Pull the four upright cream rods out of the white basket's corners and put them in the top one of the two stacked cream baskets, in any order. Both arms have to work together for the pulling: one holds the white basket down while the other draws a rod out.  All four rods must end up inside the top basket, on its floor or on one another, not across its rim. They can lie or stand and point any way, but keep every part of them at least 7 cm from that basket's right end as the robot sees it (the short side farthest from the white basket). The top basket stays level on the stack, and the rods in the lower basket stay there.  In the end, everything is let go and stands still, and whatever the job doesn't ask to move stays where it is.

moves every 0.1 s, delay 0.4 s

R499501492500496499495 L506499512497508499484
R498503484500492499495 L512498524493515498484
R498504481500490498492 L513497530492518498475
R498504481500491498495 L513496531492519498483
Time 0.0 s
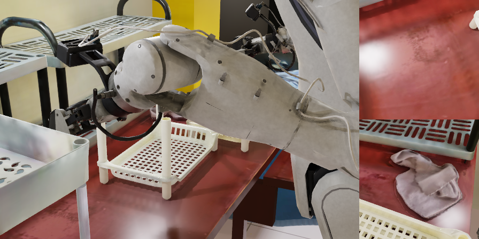C522 R535582594405524519519498598121e647568524 L457583443440557556568500573120e567568392

R498504481501491498492e514489516 L513496530492519498475
R498504480501490499494e516487520 L512496530492519499483e456485474
R498505479500490498492 L512497530492518499475e451480472
R498506480500490497495 L513498528491518498483
R498505480500490498492 L514498529491519498474
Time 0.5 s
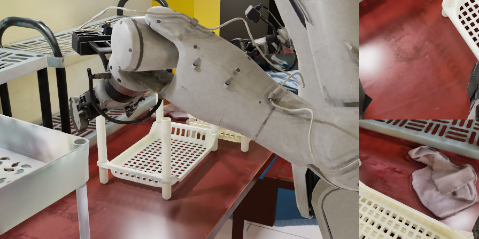C522 R534583587404526507506497600112e649566527 L464582454459566563585504552088e555566386

R498504481500491498495e512486523 L512496530492519498482e445477493
R498504481500491498492e513483526 L512497530492519498475e443473496
R499505479501490498495 L510498527491518499483
R499505479500490498492 L512500528492518498475
R499505480500490498495e505487524 L512501529493518498483e457486523
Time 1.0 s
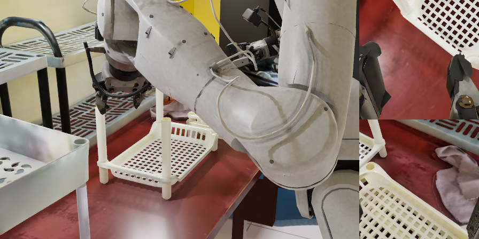C522 R532585576405529489488496599099e654561536 L472581471486577562598504518045e530559379

R498504481500490498492e505485529 L512507530493518498477e461486524
R499505480500490498494 L510511526492517499485
R499505480500491498492 L510517526495510500495
R498504480501490498495e499488525 L510521526498505500500e489501518
R498503481501490498493e498485531 L511527522499503500500e493499510
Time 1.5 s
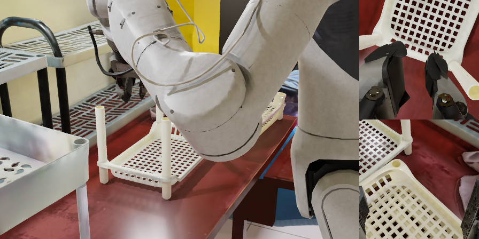C522 R531587566409532473471496595089e657556547 L479582484507585552599500485005e508552386

R499505481500490498495 L507530516
R499505480500491498492 L508532514498502500500
R498503481501490499494e492489525 L509534513498503499500e497503510
R497503481501490499492e491486530 L509534513499503499500e496500509
R498505481501490498495 L506533511498502501500
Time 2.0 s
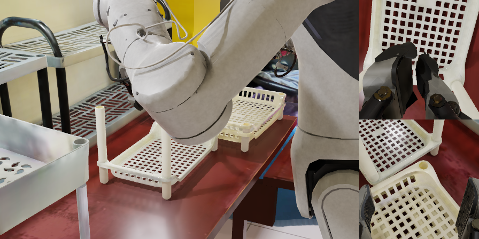C522 R531589557416535459455497589078e656550559 L483594495511588546597501475000e501551396

R498504480500490498492 L507533512498502500500
R498503481500490498494 L509534513498503499500
R498502484500492498492e486489524 L508533511
R498501486500493499495e487486524 L507527510
R499503488501493499500 L506522507499501500500
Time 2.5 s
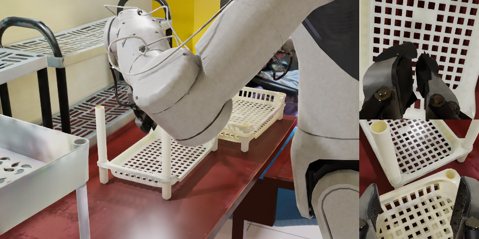C522 R530591547425538445440497580067e652547570 L486610502513589544596500471000e502555401

R499502494501496499500 L504513504
R499501495500497500495 L504510504
R500500494500497500495e493491512 L503511504500501500500e498500505
R499501495e492489514 L504512504e498500505
R500501495501497499500 L501509503
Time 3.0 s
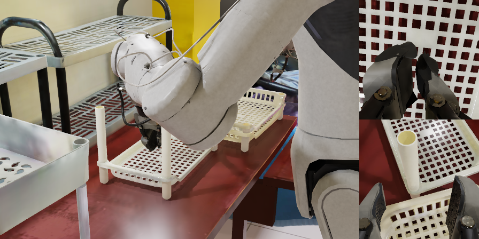C522 R529592541433540438431498573059e647544578 L488622506514590542595500469000e504559407

R500500495 L501506503499501500500
R499500497500498500500 L501505503
R500500496 L501505503
R499500497500498500500e494494508 L501506503
R499500497e493492510 L501505503
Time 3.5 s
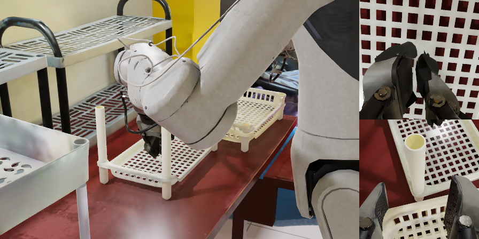C522 R529593538436540435429499570055e644541582 L490627508515590541595499468000e504559409

L501503501
hold
hold
hold
hold
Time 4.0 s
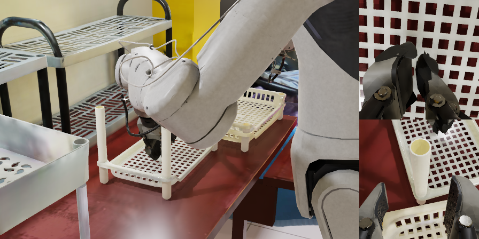C522 R529593537437541433427499568055e642540584 L490629509515590541595499468000e504560411

hold
L500503500
L500505500
L501507500
L501505500
L501505500
L501506501
L501505500
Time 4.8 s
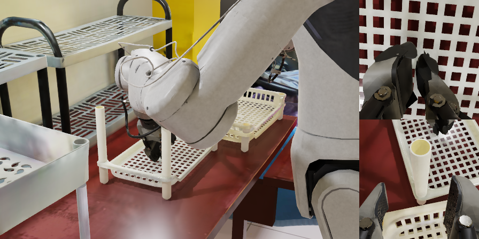C522 R529593537437540433427499568055e642540584 L490630509514590541595500467000e504560411

L500500500
L500500500
hold
hold
hold
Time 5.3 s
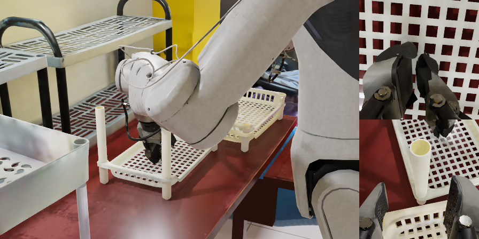C522 R529593537437540433427499568055e642540584 L490631510514590541595500467000e504560412

hold
R492508493500500500494 L500502499
R484515486500500500494 L500503499
R480516481499500500489 L500503500
R480514481499500500492 L500504499
R486510485500499501490 L500504498
R491506490500499501494 L500504498
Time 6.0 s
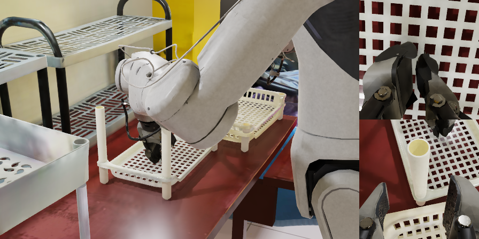C522 R526596534437541434427499568050e640544582 L490631510515590541595499467000e504560412

R496503496500500500460e495501502 L500504498
R499501498500500500462e497497504 L500503498
R501500500500500500476 L500503497
R500500500500500500481 L500504497
R500500499500500500481 L500504497
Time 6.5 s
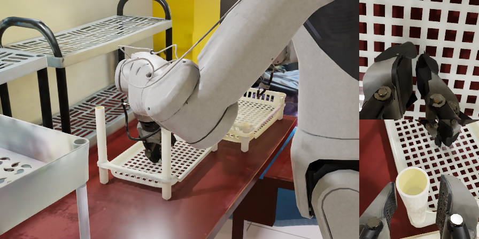C522 R520601529437540433427499568025e635554578 L490631510515590541595500467000e504560412

R500500499500499500481 L500503497
R500497499 L500504497
R500493499 L501504497
R500485499 L500503497
R500478499 L500504497
R500477499 L500504497
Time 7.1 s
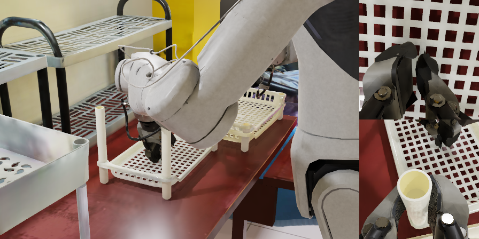C522 R520601529438541433427499568020e635553579 L490631510515590541594500467000e504560412

R501484500 L500504497e496496497
R501487500 L500504496e496496496
R500489500 L500504496
R500492500 L500504496
R500493500 L500503496
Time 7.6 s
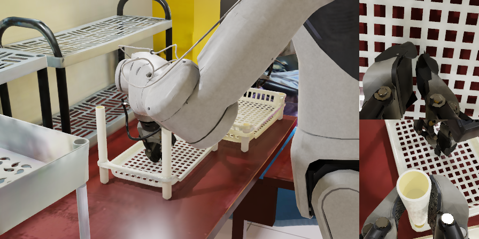C522 R520593529438540433426499568020e635550581 L490631511515590542594500467000e504560412

R500493500 L500503496
R500493500 L500504496
R500493500 L500504496
R500494500 L500504496
R500497500 L500504496
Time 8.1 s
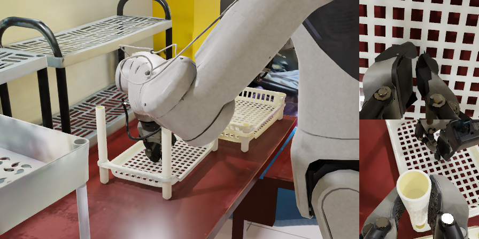C522 R520589528438540433426500568020e635548583 L490631511515590542594500467000e503559412

L500504496
L500504496
L500504496
L500504496
L500504496
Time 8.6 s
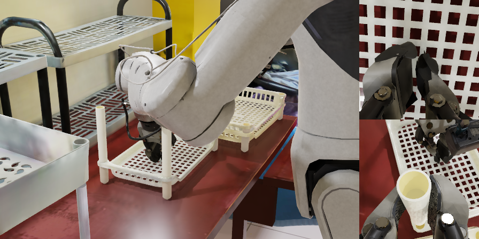C522 R520586529438540433426499568020e635546584 L490631511515590542594500467000e503559412

L500504496
L500504496
R508497506506499496490 L500504496
R516493512512498491490 L500504496
R520497516515497489490 L500504496
R520504516516497490490 L500504496
R519508517515497490490 L500504496
R520508516514497490490 L500504496
R519509517515497490490 L500504496
R519510516515497489490 L500504496
R516512514514498490490 L500504496
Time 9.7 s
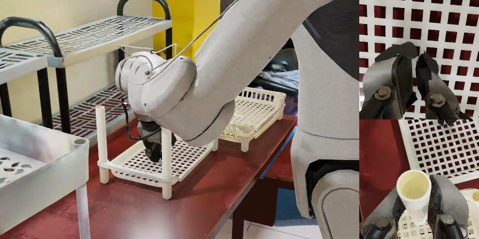C522 R530588536450566444423497564020e635534591 L490631511515590542594500467000e503559412

R514514513514498490490 L500504496
R513517511514497490490 L500504496
R510517509513497490490 L500504496
R508520507513497490490 L500504496
R506522506513497491490 L500504496
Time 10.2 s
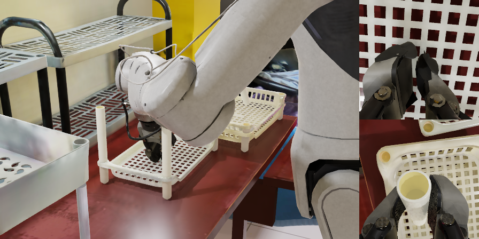C522 R540594545468588464420496560020e632532592 L490631511515590542594500467000e503559412

R504524505513497490490 L500504496
R503525504513497489490e464507506 L500504496
R500523502512497491490e458487517 L500504496
R501519507512497492490 L500504496
R500515507510497494490 L500504496
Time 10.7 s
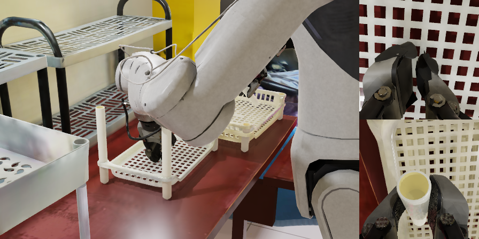C522 R545605551488598487416497555020e623543591 L490631511515590542594500467000e503559412

R499508503506498497490 L500504496
R499507503505499497490e480490505 L500504496
R500508503505499497490e478490505 L500504496
R500508502505498497490 L500504496
R500507502504499497490 L500504496
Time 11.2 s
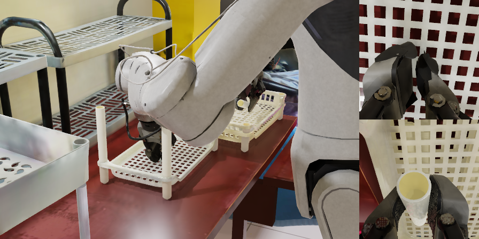C522 R546614552501600504414499551020e607542595 L490631511515590542594500467000e503559412

R500507502504499497490 L500504496
R500507502504499497490e479491502 L500504496
R500506501504499497490e480491501 L500504496
R499503501502499498514 L500504496
R499501500501500499512 L500504496
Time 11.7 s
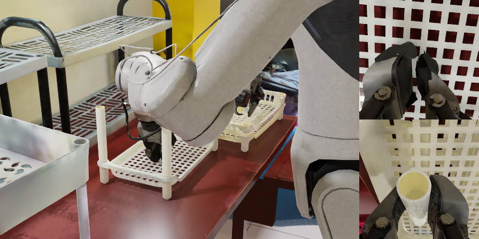C522 R547618553506599512414499550020e599539596 L490631511515590542594500467000e503559412

R500500500500500500509 L500504496
L500504496
L500504496
L500504496
L500504496
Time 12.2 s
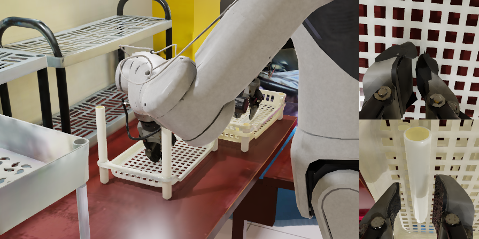C522 R547619554509598515413500550031e594536596 L490631511515590542594500467000e503559412

L500504496
L500504496
L500504496
L500504496
L500504496
L500504496
L500504496
L500504496
R499487500495501504500 L500504496
R499474499489502508500 L500504496
R497466499487503510505 L500504496
R496466497487503511505 L500504496
R494466496487503511505 L500504496
R494466497488503510500 L500504496
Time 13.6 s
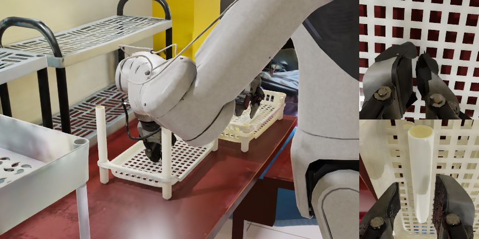C522 R547615553504600507414500550031e600533598 L490631511515590542594500467000e503559412

R487469499488503510500 L500504496
R481472499487503510500 L500504496
R474481503487503510505 L500504496
R469488506488504510505 L500504496
R467494507488504510506 L500504496
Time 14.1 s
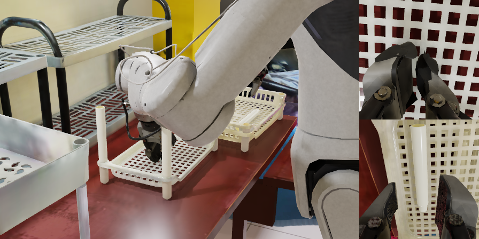C522 R543599550485597482416497554036e616523600 L490631511515590542594500467000e503559412

R467498506487503510500 L500504496
R467500507487503509500 L500504496
R467500506487503509500 L500504496
R467500505487503509500 L500504496
R468501505488503509500 L500504496
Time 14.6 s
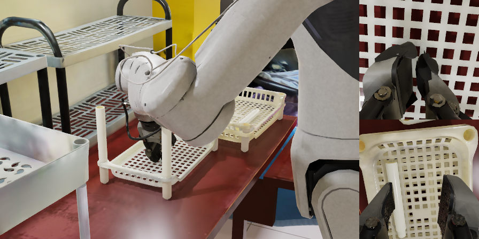C522 R530592550468587463419495559043e621520599 L490631511515590542594500467000e503559412

R467500505488503509506 L500504496
R467500505487503509506 L500504496
R470501505488502508506 L500504496
R475502504490502507500 L500504496
R479502503492502505500 L500504496
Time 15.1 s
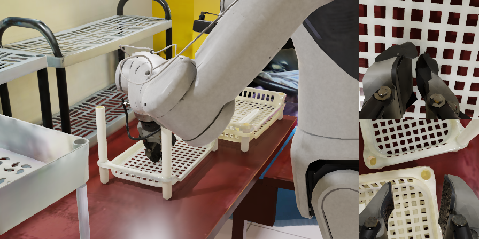C522 R511591553451567445423496564045e616524600 L490631511515590542594500467000e503559412

R489502502496501502500 L500504496
R490501501496501503500 L500504496
R489500501496501504500 L500504496
R490502501496501502500 L500504496
R491501501496500502500 L500504496
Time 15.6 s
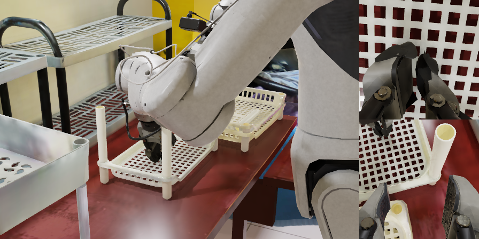C522 R500591555442552437425498567051e609530599 L490631511515590542594500467000e503559412

R492500500497500502500 L500504496
R492501501497501502500 L500504496
R492500500497501502500 L500504496
R493501500498501502500 L500504496
R496501500 L500504496
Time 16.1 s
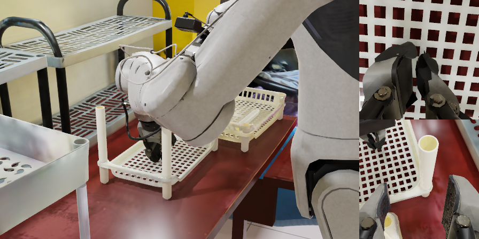C522 R495591555439544434426499567051e606532599 L490631511515590542594500467000e503559412

L500504496
L500504496
L500504496
L500504496
L500504496
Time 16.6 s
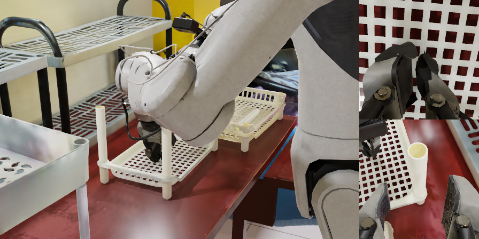C522 R493591556437541433427499568051e603534598 L490631511515590542594500467000e503559412

L500504496
L500504496
R493509491 L500504496
R486518483 L500504496
R484522477499499499491 L500504496
R484523478499499499491 L500504496
R488517485500500499489 L500504496
R493512490500500499494 L500504496
R497505496500500500460 L500504496
R500502498500500500462 L500504496
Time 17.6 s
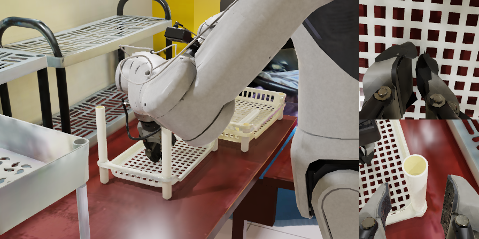C522 R486598548437540433427499568044e598538596 L490631511515590542594500467000e503559412

R501501500500500500475 L500504496
R501501500500500500481 L500504496
R501501500500500500481 L500504496
R501501500500500500481 L500504496
R501498500 L500504496
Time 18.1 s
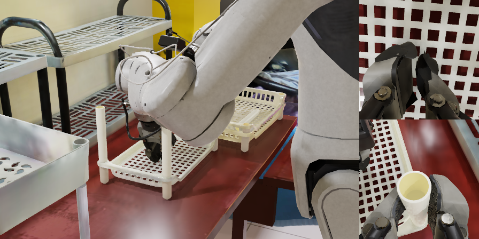C522 R484601546437540433427499568020e595541594 L490631511515590542594500467000e503559412

R501494500 L500504496
R501486500 L500504496
R500478500 L499504496
R497464500 L499504495
R497456501 L498504495
R499472502 L498504495
R500488501 L498504495
L498504495
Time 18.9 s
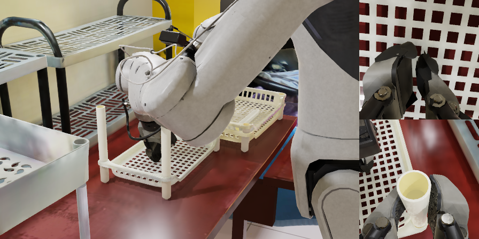C522 R484594545437541433427500568020e596539595 L490631511515590542594499467000e503559412

L498504495
L498504495
L498504495
L498504495
L498504495
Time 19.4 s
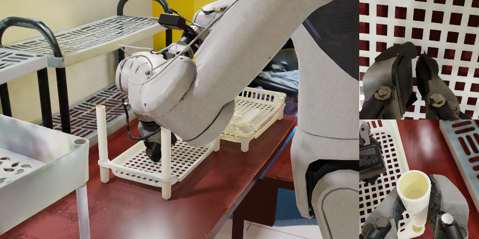C522 R484586546437540433427499568020e599534597 L490631511515590542594499467000e503559412

L498504495
R511496504506499495490 L497494493
R522493508512498490490 L496484491
R526494510515497490490 L495476493
R527501510515497491490 L495471497
R528506510514497490490 L494472496
R528506510514497490490 L494472496
R528506510515497490490 L493474493
R528506510515498490490 L492475491
R527508510514498490490 L490479487505499500500
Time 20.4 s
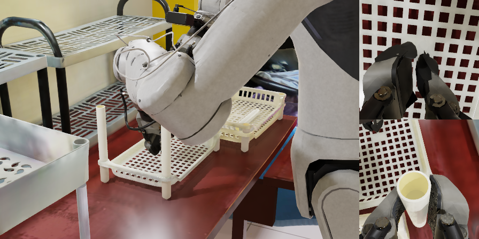C522 R498587551451567444423497564020e603528600 L490622507516590540594498467000e501556408

R526511510514497490490 L489481485509499499500
R524515510514497490490e499504499 L490489480511498497500
R522517509514497490490e496506499 L490492479513498496500
R519521507514497490490 L489497477513498496500
R517524507514497490490 L489499477512497496500
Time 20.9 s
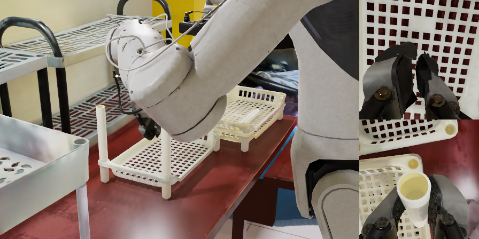C522 R511591556466586461420496560020e606524601 L487612502516588544594499467000e500553401

R513527506514497489490 L490500476512497495500
R511529506514497489490 L489500476512498496500e508485474
R507528505513497490490 L489503478511498496500e505485479
R505525504511498492490 L491505480509498497500
R502520502509498493490 L494506484507498497500
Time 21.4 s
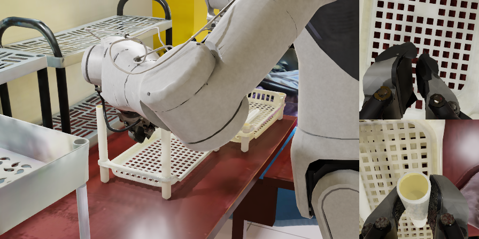C522 R523603562487598487416497555020e601527600 L482609492521572566595499470000e506548385

R501512501505499496490 L496503491503499498500
R500510500504499497490e485493499 L497504495e495492498
R501510502504500497490e484491499 L497504497e493491498
R500508503505499497490 L497505496501500501500
R500507502504499497490 L497505498
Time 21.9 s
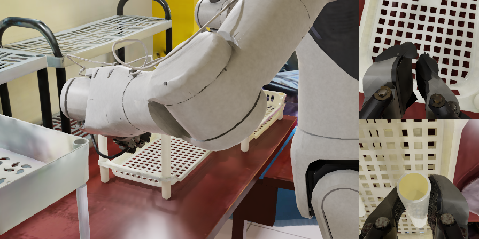C522 R525613564501600504414499551020e590530597 L478611485523561576596498472000e508544378

R500507501503499498490 L498504498
R500507501503500498490e487491498 L500504498e495494500
R501507501503500498490e485489498 L501504499e493492500
R499505503504499498490 L498503498
R499503502 L497501499
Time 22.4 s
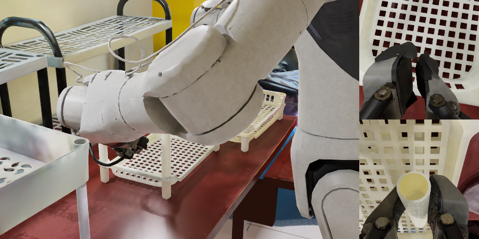C522 R526617565506599511413500550020e584529596 L477613483522560577596499473000e507542377

R499502500501500500514 L498500500
R499501500500500500512e495494500
R499501500500500500509e495494500 L499498501
R498499500 L499498501
L499498501
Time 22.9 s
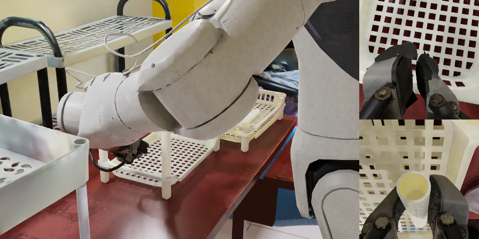C522 R526619566509599515413500550021e580527595 L477615483523560577596499473000e506541378

hold
hold
hold
hold
hold
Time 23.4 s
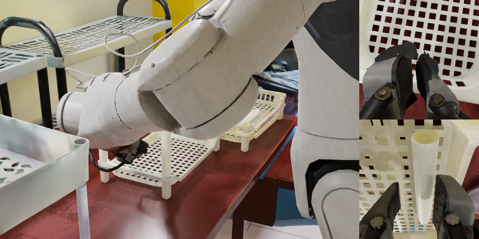C522 R526620566509599515413500550031e580525596 L477615483523560577596499472000e506541378

hold
R498486498496500503500 L500501500
R497472495491501506500 L500503500
R491467489489502508500 L500505499
R487470483489502508500 L500506499
R486473477489501508506 L501507498e495496502
R486474477490501508506e507489503 L502507498e494495502
R486478474490501508506e505492502 L500506497
R487480473490501508500 L499505498
R489485470489501508500 L499505499
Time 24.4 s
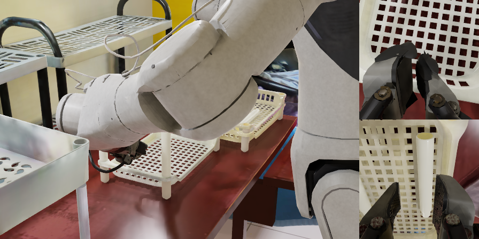C522 R522606558497600497414499552032e586521599 L477616483523559577596500472000e505541378

R489488468489501508500 L500504500
R492494466489501507500 L501504500
R492496465489501507500 L501504500e494495502
R493498465490501507505 L501505500e494495502
R492497464490501507505 L500505497
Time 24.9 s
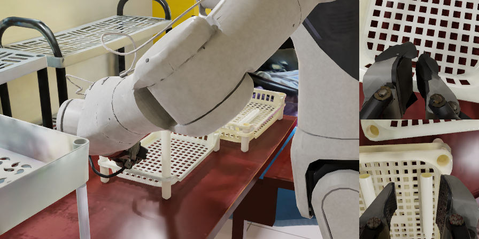C522 R515597543483596478416497554038e588519599 L477618482522560577596499472000e504540379

R493497463489500507505e500518496 L499506497
R493497463489500507500e500520496 L499507497
R494498462489501507500 L500506497
R493498462489501507500 L500506496
R493498463489501507500 L500506496
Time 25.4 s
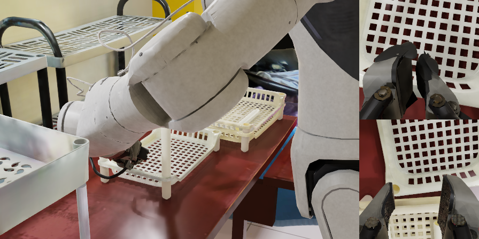C522 R510595526470587461418496556043e588524598 L477619483523559578596499472000e503539379

R493498464489501507500 L501506496e495495501
R494497463489500507505 L501506496e495494501
R494497463489500507505 L501506495
R493498463489501507505e496525488 L501506495
R493499464489501507500e496527486 L501506495
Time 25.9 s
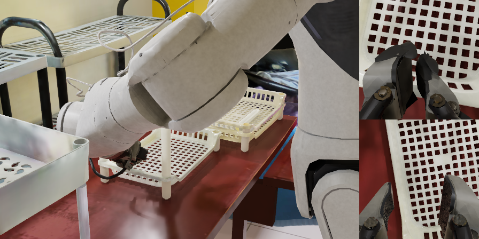C522 R505593507457573446420497560044e586532596 L477619484522558578596500472000e502539380

R494499466490501506500 L501506495
R495499472492501505500 L501506495
R497499477493500504500 L501506495
R499501487496500502500 L501506495
R499501490497501501500 L501506495e496495501
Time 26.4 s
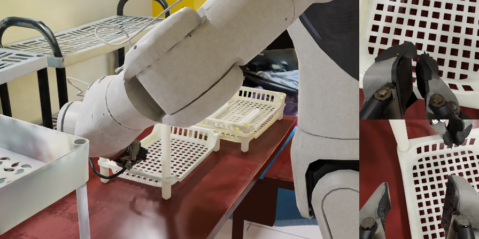C522 R501592489448555435421498561050e583542591 L477619484523559578596500472000e501538380

R498500489497501502500 L501506495e495494501
R499500488497500502500 L501506495
R499501491497500502500 L501506495
R499500493 L501506495
R499501493498500501500 L501506495
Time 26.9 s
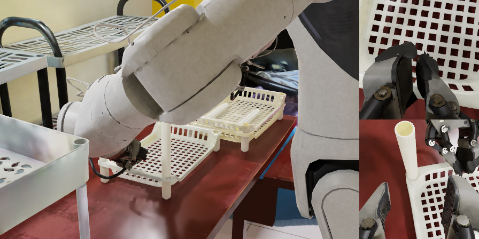C522 R499591482444546431422499562050e581547587 L477619484523558578596500472000e501537380

R499500493e501508495 L501506495
R499501494498500501500 L501506495
R499500494 L501506495
R500500496 L501506495
L501506495
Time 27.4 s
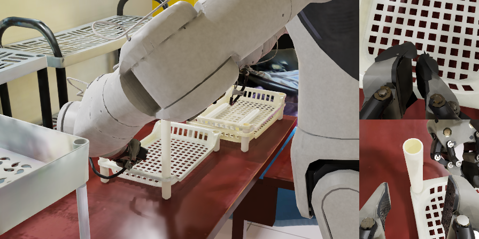C522 R498591478443542430422499562050e580549585 L477619484523559578596500472000e500536380

L501506495
L501506495
L501506495
L501506495
L501506495
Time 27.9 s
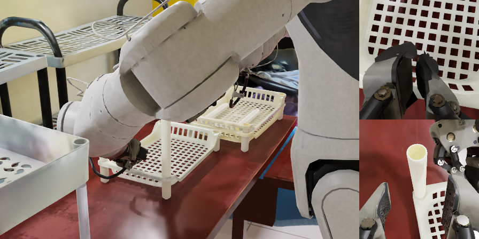C522 R498591476443541429422499562050e579552582 L477619484523559578596500472000e500536380

L501506495
R493509492 L501507495
R487518483 L501507495
R485523480500500500492 L501508495
R486523481500500500492 L501509495
R492515489500500500495 L501509495
R496510493500500500494 L501508495
R496508494500500500494 L501508495
R498506495500500499460 L501508495
R499503499500500500462 L501508495
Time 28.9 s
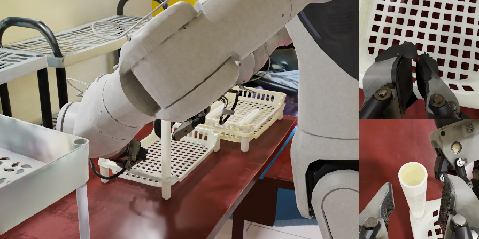C522 R492599468442540429422499563043e573556576 L477619484523558578596500472000e500536380

R500501500500500500476 L501508495
R500502501500500500481 L501508495
R500502501500500500481 L501508495
R500501501500500500481 L501508495
R501498501 L501508495
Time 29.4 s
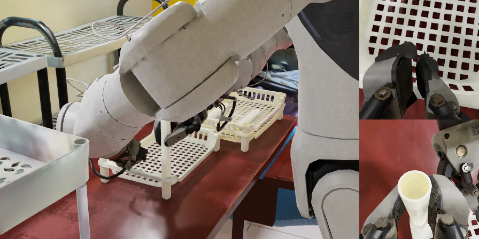C522 R491600467442540429422499563020e572557574 L477619484523558578596500472000e500536380

R501495501 L501508495
R500489500 L501508494
R500486500 L501509494e496496502
R499484499e502500501 L501509494e496496502
R499489499e502502500 L501508493
R501495501 L501508493
R502496503 L501508493
R501494503 L501508493
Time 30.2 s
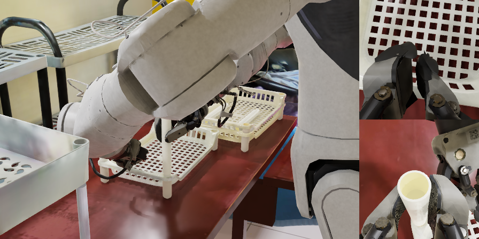C522 R491596467442540429422499563020e572556574 L477619484523558578596500472000e499536381

R500494504 L501508493
R500494504 L501508493
R499496504 L501508493
R499498503 L501508493
R499499502 L501508493
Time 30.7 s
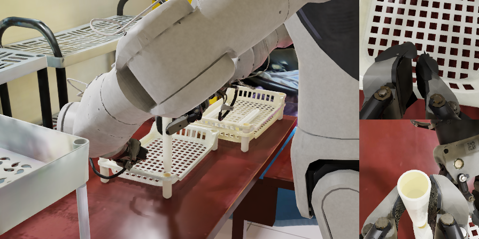C522 R491594467442540429422499562020e573556575 L477619484523558578596500472000e499535381

R499500502 L501508493
R499500502 L501508493
R499500502 L501508493
L501508493
L501508493
L501508493
L501508493
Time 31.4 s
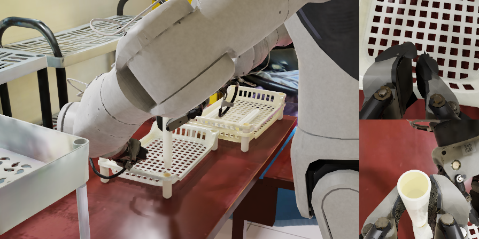C522 R491592468442540429422499563020e573555576 L477619484523558578596500472000e499535381

R506496512504499497490 L501508493
R513493524508499494490 L501508493
R514489530509499494490 L501508493
R515491529509499495490 L501508493
R515495530510498495490 L501508493
R516499530510498494490 L501508493
R514500531509499494490e514491513 L501508493
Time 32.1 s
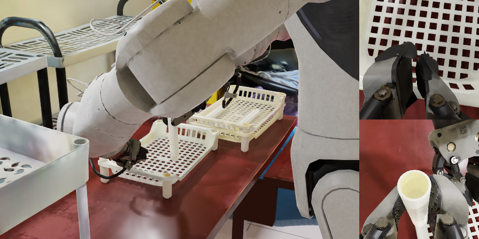C522 R496591476446551432421499562020e575551581 L477619484523558578596500472000e499535381

R515501530509499494490e515492511 L501508493
R516502530509499494490 L501508493
R516501530509499494490 L501508493
R515501531509499495490 L501508493
R515501530509499495490 L501508493
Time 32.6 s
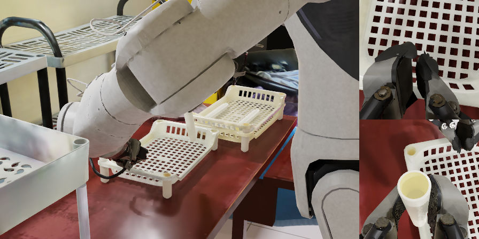C522 R504591491455567442420498560020e581543589 L477619484523558578596500472000e499535381

R515502530510499494490 L501508493
R515501531510498494490 L501508493
R515501531509499494490e512494506 L501508493
R515502531509499494490e512496505 L501508493
R516502529509499494490 L501508493
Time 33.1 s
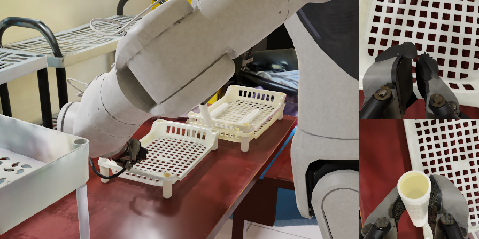C522 R511592505463579452419497558020e586538594 L477619484523558578596500472000e499535381

R516502530509499494490 L501508493
R515502530509499494490 L501508493
R516503530510499494490 L501508493
R516506529510499493490 L501508493
R516508529509499493490 L501508493
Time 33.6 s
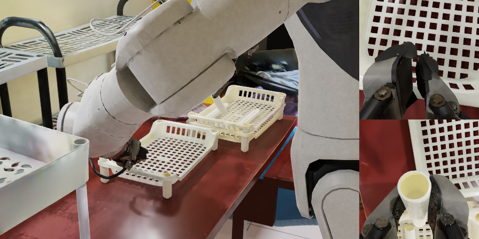C522 R520593522475591467417497555020e591533597 L477619484523558578596500472000e499535381

R515512529509499494490 L501508493
R515515529510499494490 L501508493
R515519526510499493490 L501508493
R514521524509499493490e497494501 L501508493
R513524522509498493490e493494501 L501508493
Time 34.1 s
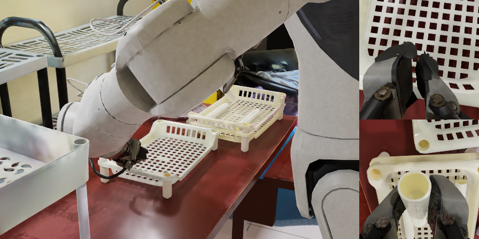C522 R528596537486598483416498553020e594529599 L477619484523558578596500472000e499535381

R511526521510498493490 L501508493
R510526517509499494490 L501508493
R509523513507499495490 L501508493
R509519509506499495490e488496499 L501508493
R505511505503499497490e488491500 L501508493
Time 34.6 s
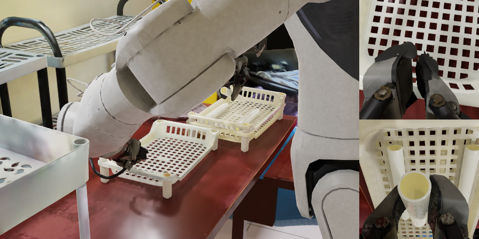C522 R534605549497600498414499552020e594528599 L477619484523558578596500472000e499535381

R502508505503499498490 L501508493
R503509506504499498490 L501508493
R504510505503499498490 L501508493
R504509504502499498490e490492499 L501508493
R503508503502499498490e488489499 L501508493
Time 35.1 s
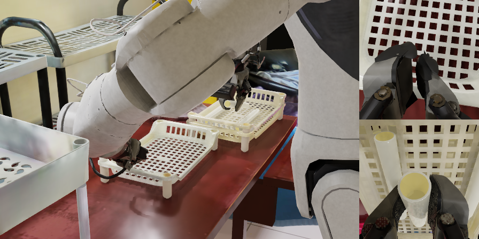C522 R538614555504600508414500551020e589527598 L477619484523558578596500472000e499535381

R501505505503499498490 L501508493
R502506504503500499490 L501508493
R503506503 L501508493
R502504501501499499514e492493499 L501508493
R501503500501499499512e492493499 L501508493
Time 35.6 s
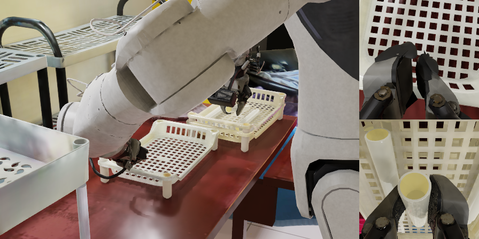C522 R539618557508599513413500550020e586525598 L477619484523558578596500472000e499535381

R499500501501500500509 L501508493
L501508493
L501508493
L501508493
L501508493
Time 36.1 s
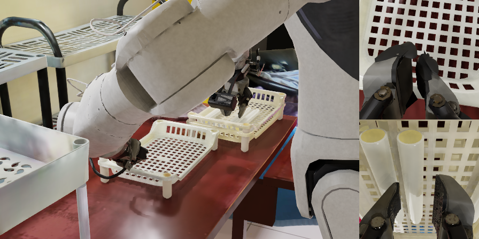C522 R540620557508599515413500550031e584523598 L477619484523558578596500472000e499535381

L501508493
L501508493
L501508493
L501508493
L501508493
L501508493
L501508493
L501508493
R498486498496500503500 L501508493
R497472495492501505500 L501508493
R491467488490501507500 L501508493
R487471481489501508500 L501508493
R485473477489501508505 L501508493
R485474477490501507505e505489502 L501508493
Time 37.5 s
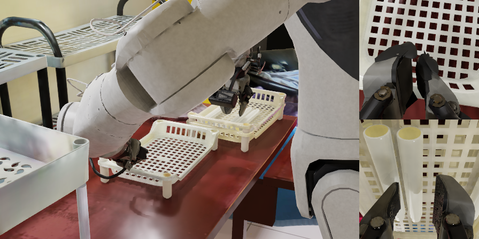C522 R540616557507599511413500550031e586522598 L477619484523558578596500472000e499535381

R481477476490501507506e500491501 L501508493
R478480477490501508500 L501508493
R475485477490501508500 L501508493
R474488477490501507500 L501508493
R472493477490501507500 L501508493
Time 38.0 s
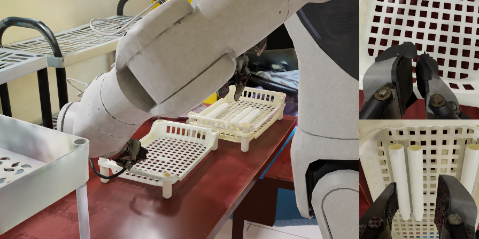C522 R532602546493599491415499552036e592517600 L477619484523558578596500472000e499535381

R471496477490501507500 L501508493
R471497478490501507500 L501508493
R470497479490501507500e490516495 L501508493
R470498479490501506506e490518495 L501508493
R471498477489501506506 L501508493
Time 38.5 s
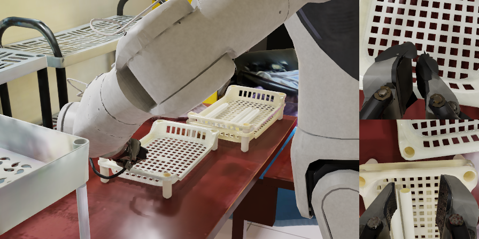C522 R519596534479594473416497555038e589518600 L477619484523558578596500472000e499535381

R471498477490501507505 L501508493
R472498478490501507500 L501508493
R471498478490501507500 L501508493
R471498478490501507500 L501508493
R471498477490501506500e488520489 L501508493
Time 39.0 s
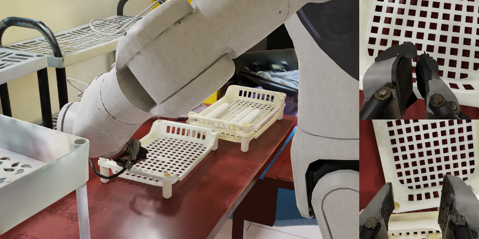C522 R503595524467585458418497557043e583524597 L477619484523558578596500472000e499535381

R472498478490500506500e488522488 L501508493
R471498477489501507506 L501508493
R471498478489501506506 L501508493
R472498477490501506505 L501508493
R471497478490501507500 L501508493
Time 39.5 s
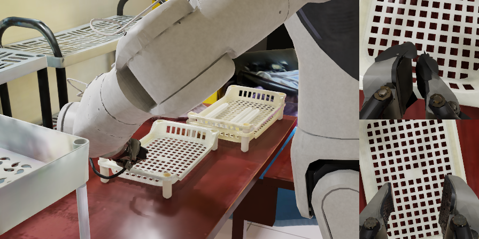C522 R488593513457571445419497559044e576531593 L477619484523558578596500472000e499535381

R474498479491501506500 L501508493
R478499483492501505500 L501508493
R483499485493500504500e493516486 L501508493
R491501492496500502500e497512491 L501508493
R492500493497501501500 L501508493
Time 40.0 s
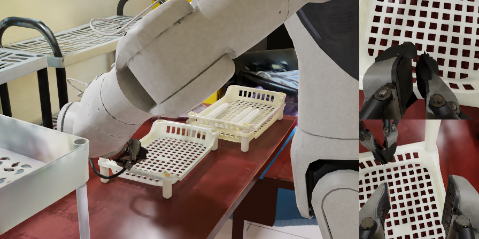C522 R473592502447554435421498561050e570538586 L477619484523558578596500472000e499535381

R491499493497500502500 L501508493
R491498492496500502500 L501508493
R493500494497500502500 L501508493
R494499494 L501508493
R495499494498500501500 L501508493
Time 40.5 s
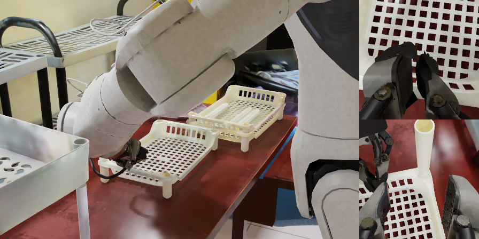C522 R467591498444546431422498562050e567543582 L477619484523558578596500472000e499535381

R494498494497500502500 L501508493
R494500494497500502500 L501508493
R497500496 L501508493
R500500497 L501508493
L501508493
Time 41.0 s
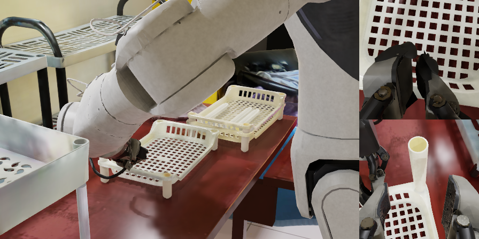C522 R463591496443542430422499563050e565544579 L477619484523558578596500472000e499535381

L501508493
L501508493
L501508493
L501508493
L501508493
L501508493
R494509491 L501508493
R488518483 L501508493
R486524478500500499492 L501508493
R486523481500500499492 L501508493
R492515488500500499494 L501508493
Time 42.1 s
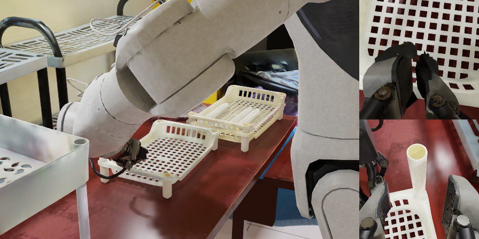C522 R462591494442540429422499563050e564545577 L477619484523558578596500472000e499535381

R495510494501500499493 L501508493
R495508496501500500494 L501508493
R497505496500500500460 L501508493
R500503499500500500462 L501508493
R500502501500500500476 L501508493
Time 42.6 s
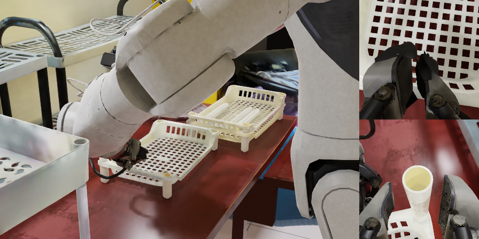C522 R456600486443540429422499562041e557549567 L477619484523558578596500472000e499535381

R500501501500500500481 L501508493
R500501501500500500481 L501508493
R500502501500500499481 L501508493
R500498501 L501508493
R500494501 L501508493
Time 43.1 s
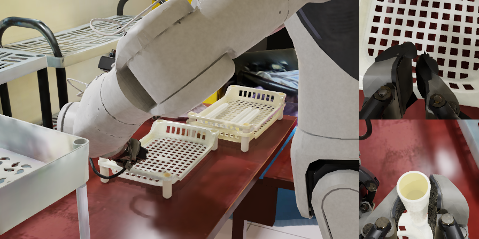C522 R455601485443540429422499562020e556549566 L477619484523558578596500472000e499535381

R500488500 L501508493
R500482500 L501509493
R499478505e505498508 L500509493
R498478510e506498510 L500508493
R498491511 L500508493
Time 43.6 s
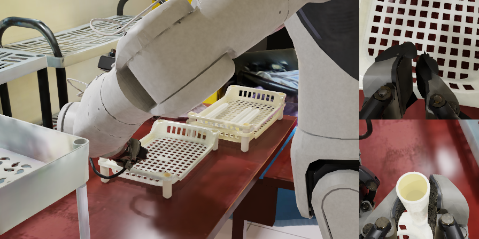C522 R455600485443541429422499562020e556549566 L477618484523558578596500472000e499535381

R500497505 L500508493
R500499502 L500508493
R499499502 L500508493
R499500503 L500508493
R499500503 L500508493
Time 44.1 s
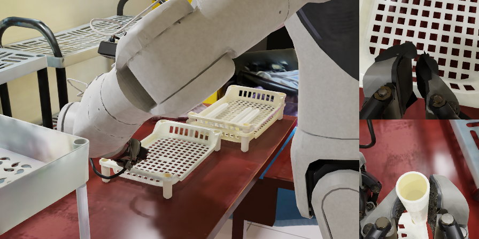C522 R455593487443540428421500562021e558548569 L477619484523558578596500472000e499535381

R499500503 L500508493
R499500503 L500508493
R499500503 L500508493
R499499502 L500508493
L500508493
L500508493
L500508493
R511496509504500498490 L500506493
R521492518508500495490 L500503493
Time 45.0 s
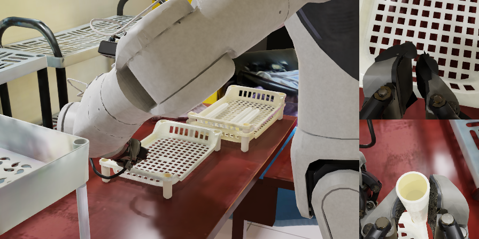C522 R455593487443540428422500562020e559547571 L477619484523558578596500472000e499535381

R526490523510499494490 L500501493
R526491523509498495490 L501499495
R527495523509499495490 L501496497
R527500523510499494490 L501494499
R528501522509498494490e517496515 L500494499
R527501523509499494490e517497513 L499493499
R528502523509499494490 L499493499500500499514
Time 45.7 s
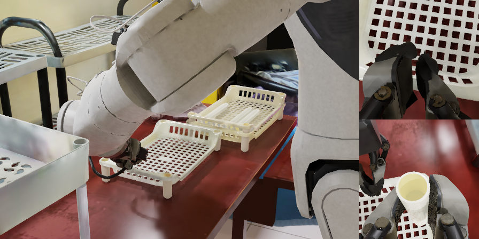C522 R468590499449557436421498561020e565542580 L477618483523560577596499472000e499534380

R528502522509499494490 L499493499500500499506
R527502523509499494490 L499493499500500500509
R528502523509499494490 L499493500
R528502524510499494490 L500493500500500500514
R527502523510499494490e514496508 L500493499500500500510
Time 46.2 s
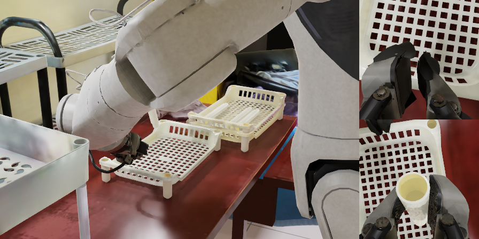C522 R482591510458573446419497559020e572538588 L477615482523559577596498472007e499532378

R527502523509499494490e514498507 L499493499500500500515
R528502522508498494490 L499493499500499500510
R528502523509498493490 L500493500500499500514
R527501523510499494490 L500494499500500500510e497492499
R527502523509499494490 L499493500500500500515e497492500
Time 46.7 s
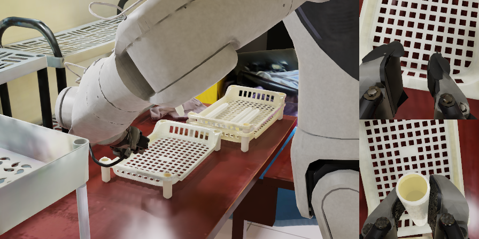C522 R496592523468585459418496557020e579533593 L477611482523559577596499472023e499531377

R529503523509499493490 L499494499499500500510
R528504524509499493490 L500494499499500500515
R527506523509499494490 L500494498500500500510
R525511523510499494490 L500494499500500500515
R524514523510498494490 L500493500500500499510
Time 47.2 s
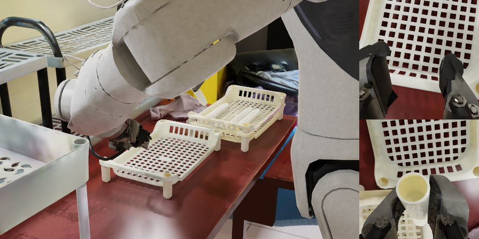C522 R510593535480594474416497555020e585530596 L477608483523559577596499472045e499528376

R522518523509498493490 L500493500500500499515
R521521523509499493490 L499493499500500500510
R518525521510499493490e497495501 L499493499500500500515
R517528520510499493490e493494500 L499493499500500500510
R511526518509499494490 L500494499499500500515
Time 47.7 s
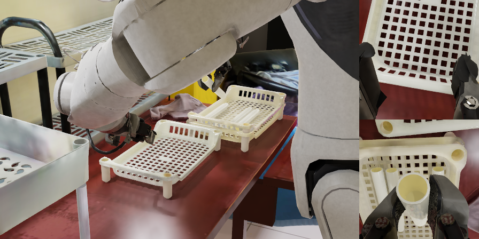C522 R522599547491599489415498552020e589527598 L477605483523559577596499472067e499526376

R509523514507499495490 L500495499499500500510
R507519510506499496490 L500495500500500500506
R505512505503499497490e491493499 L499497499
R504510504503499498490e490490499 L499498499500499500509
R503509507504500498490 L500498499500499500509
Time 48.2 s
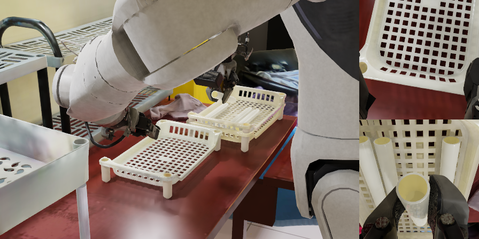C522 R529611557502600505414499551020e588526598 L477602482523559577596499472089e499525375

R503509506503500498490 L500498500500500500506
R502508504502499498490 L500499500
R503508503502499498490e490492499 L499499500
R503507502e489489499 L499499499e497495501
R501504504503500499490 L499498499e497494501
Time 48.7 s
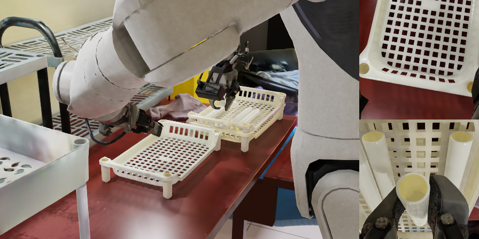C522 R531616560506599511414500551020e584525597 L477601482523559577596499472099e499524374

R502505504
R502505502502499499490
R501504502501499499514e494494499
R501503500500500499512e494494499
R500500501501500500509
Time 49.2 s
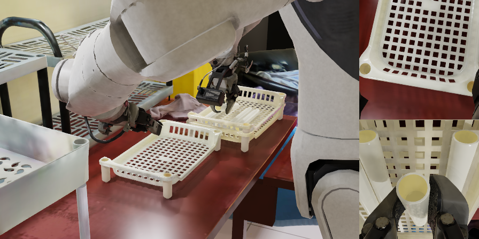C522 R532619561508599514413500550020e581523597 L477600482523559577596499472099e498523374

hold
hold
hold
hold
hold
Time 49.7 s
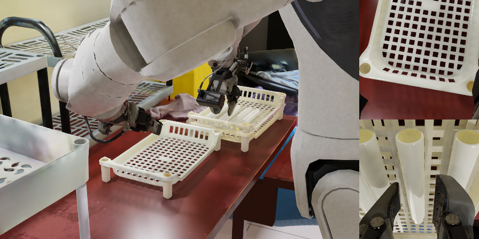C522 R533619562509599515413500550031e581521597 L477600482523559577596499472099e498523374

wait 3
R499486499494500503500
R499473499489500506500
R498462501488501508520
R499458501488501508520
R498455500487501508538
R498454501487501508527
R497453501488501508540
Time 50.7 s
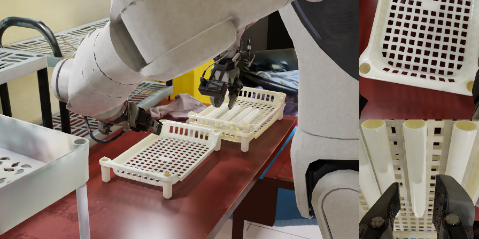C522 R533613561504600505413501549034e587518599 L477600482523559577596499472099e498523374

R497453501488501509527
R497471501493501506517
R498490503498501502500
hold
hold
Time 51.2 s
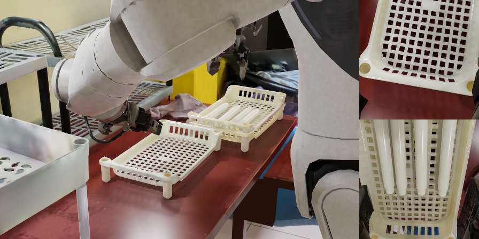C522 R533591560491598483413501549090e606512602 L477600482523559577596499472099e498523374

hold
hold
hold
hold
hold
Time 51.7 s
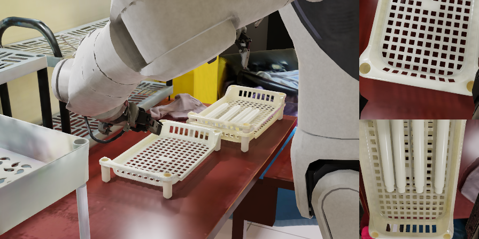C522 R532586561488597479413500549100e611511602 L477600482523559577596499472099e498523374

hold
hold
hold
hold
hold
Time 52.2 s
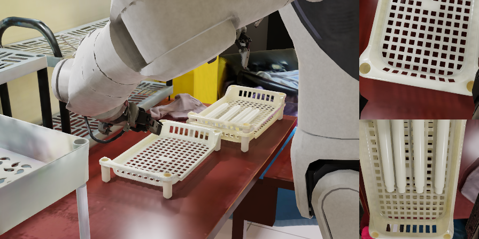C522 R532586561488597479413500549100e611511602 L477600482523559577596499472099e498523374

hold
hold
hold
hold
hold
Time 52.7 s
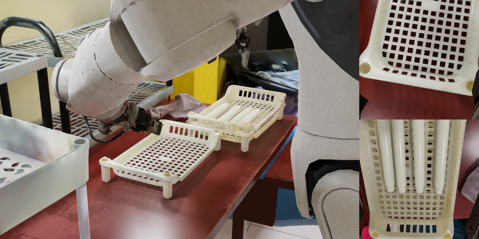C522 R532586561488597479413500549100e611511602 L477600482523559577596499472099e498523374

done
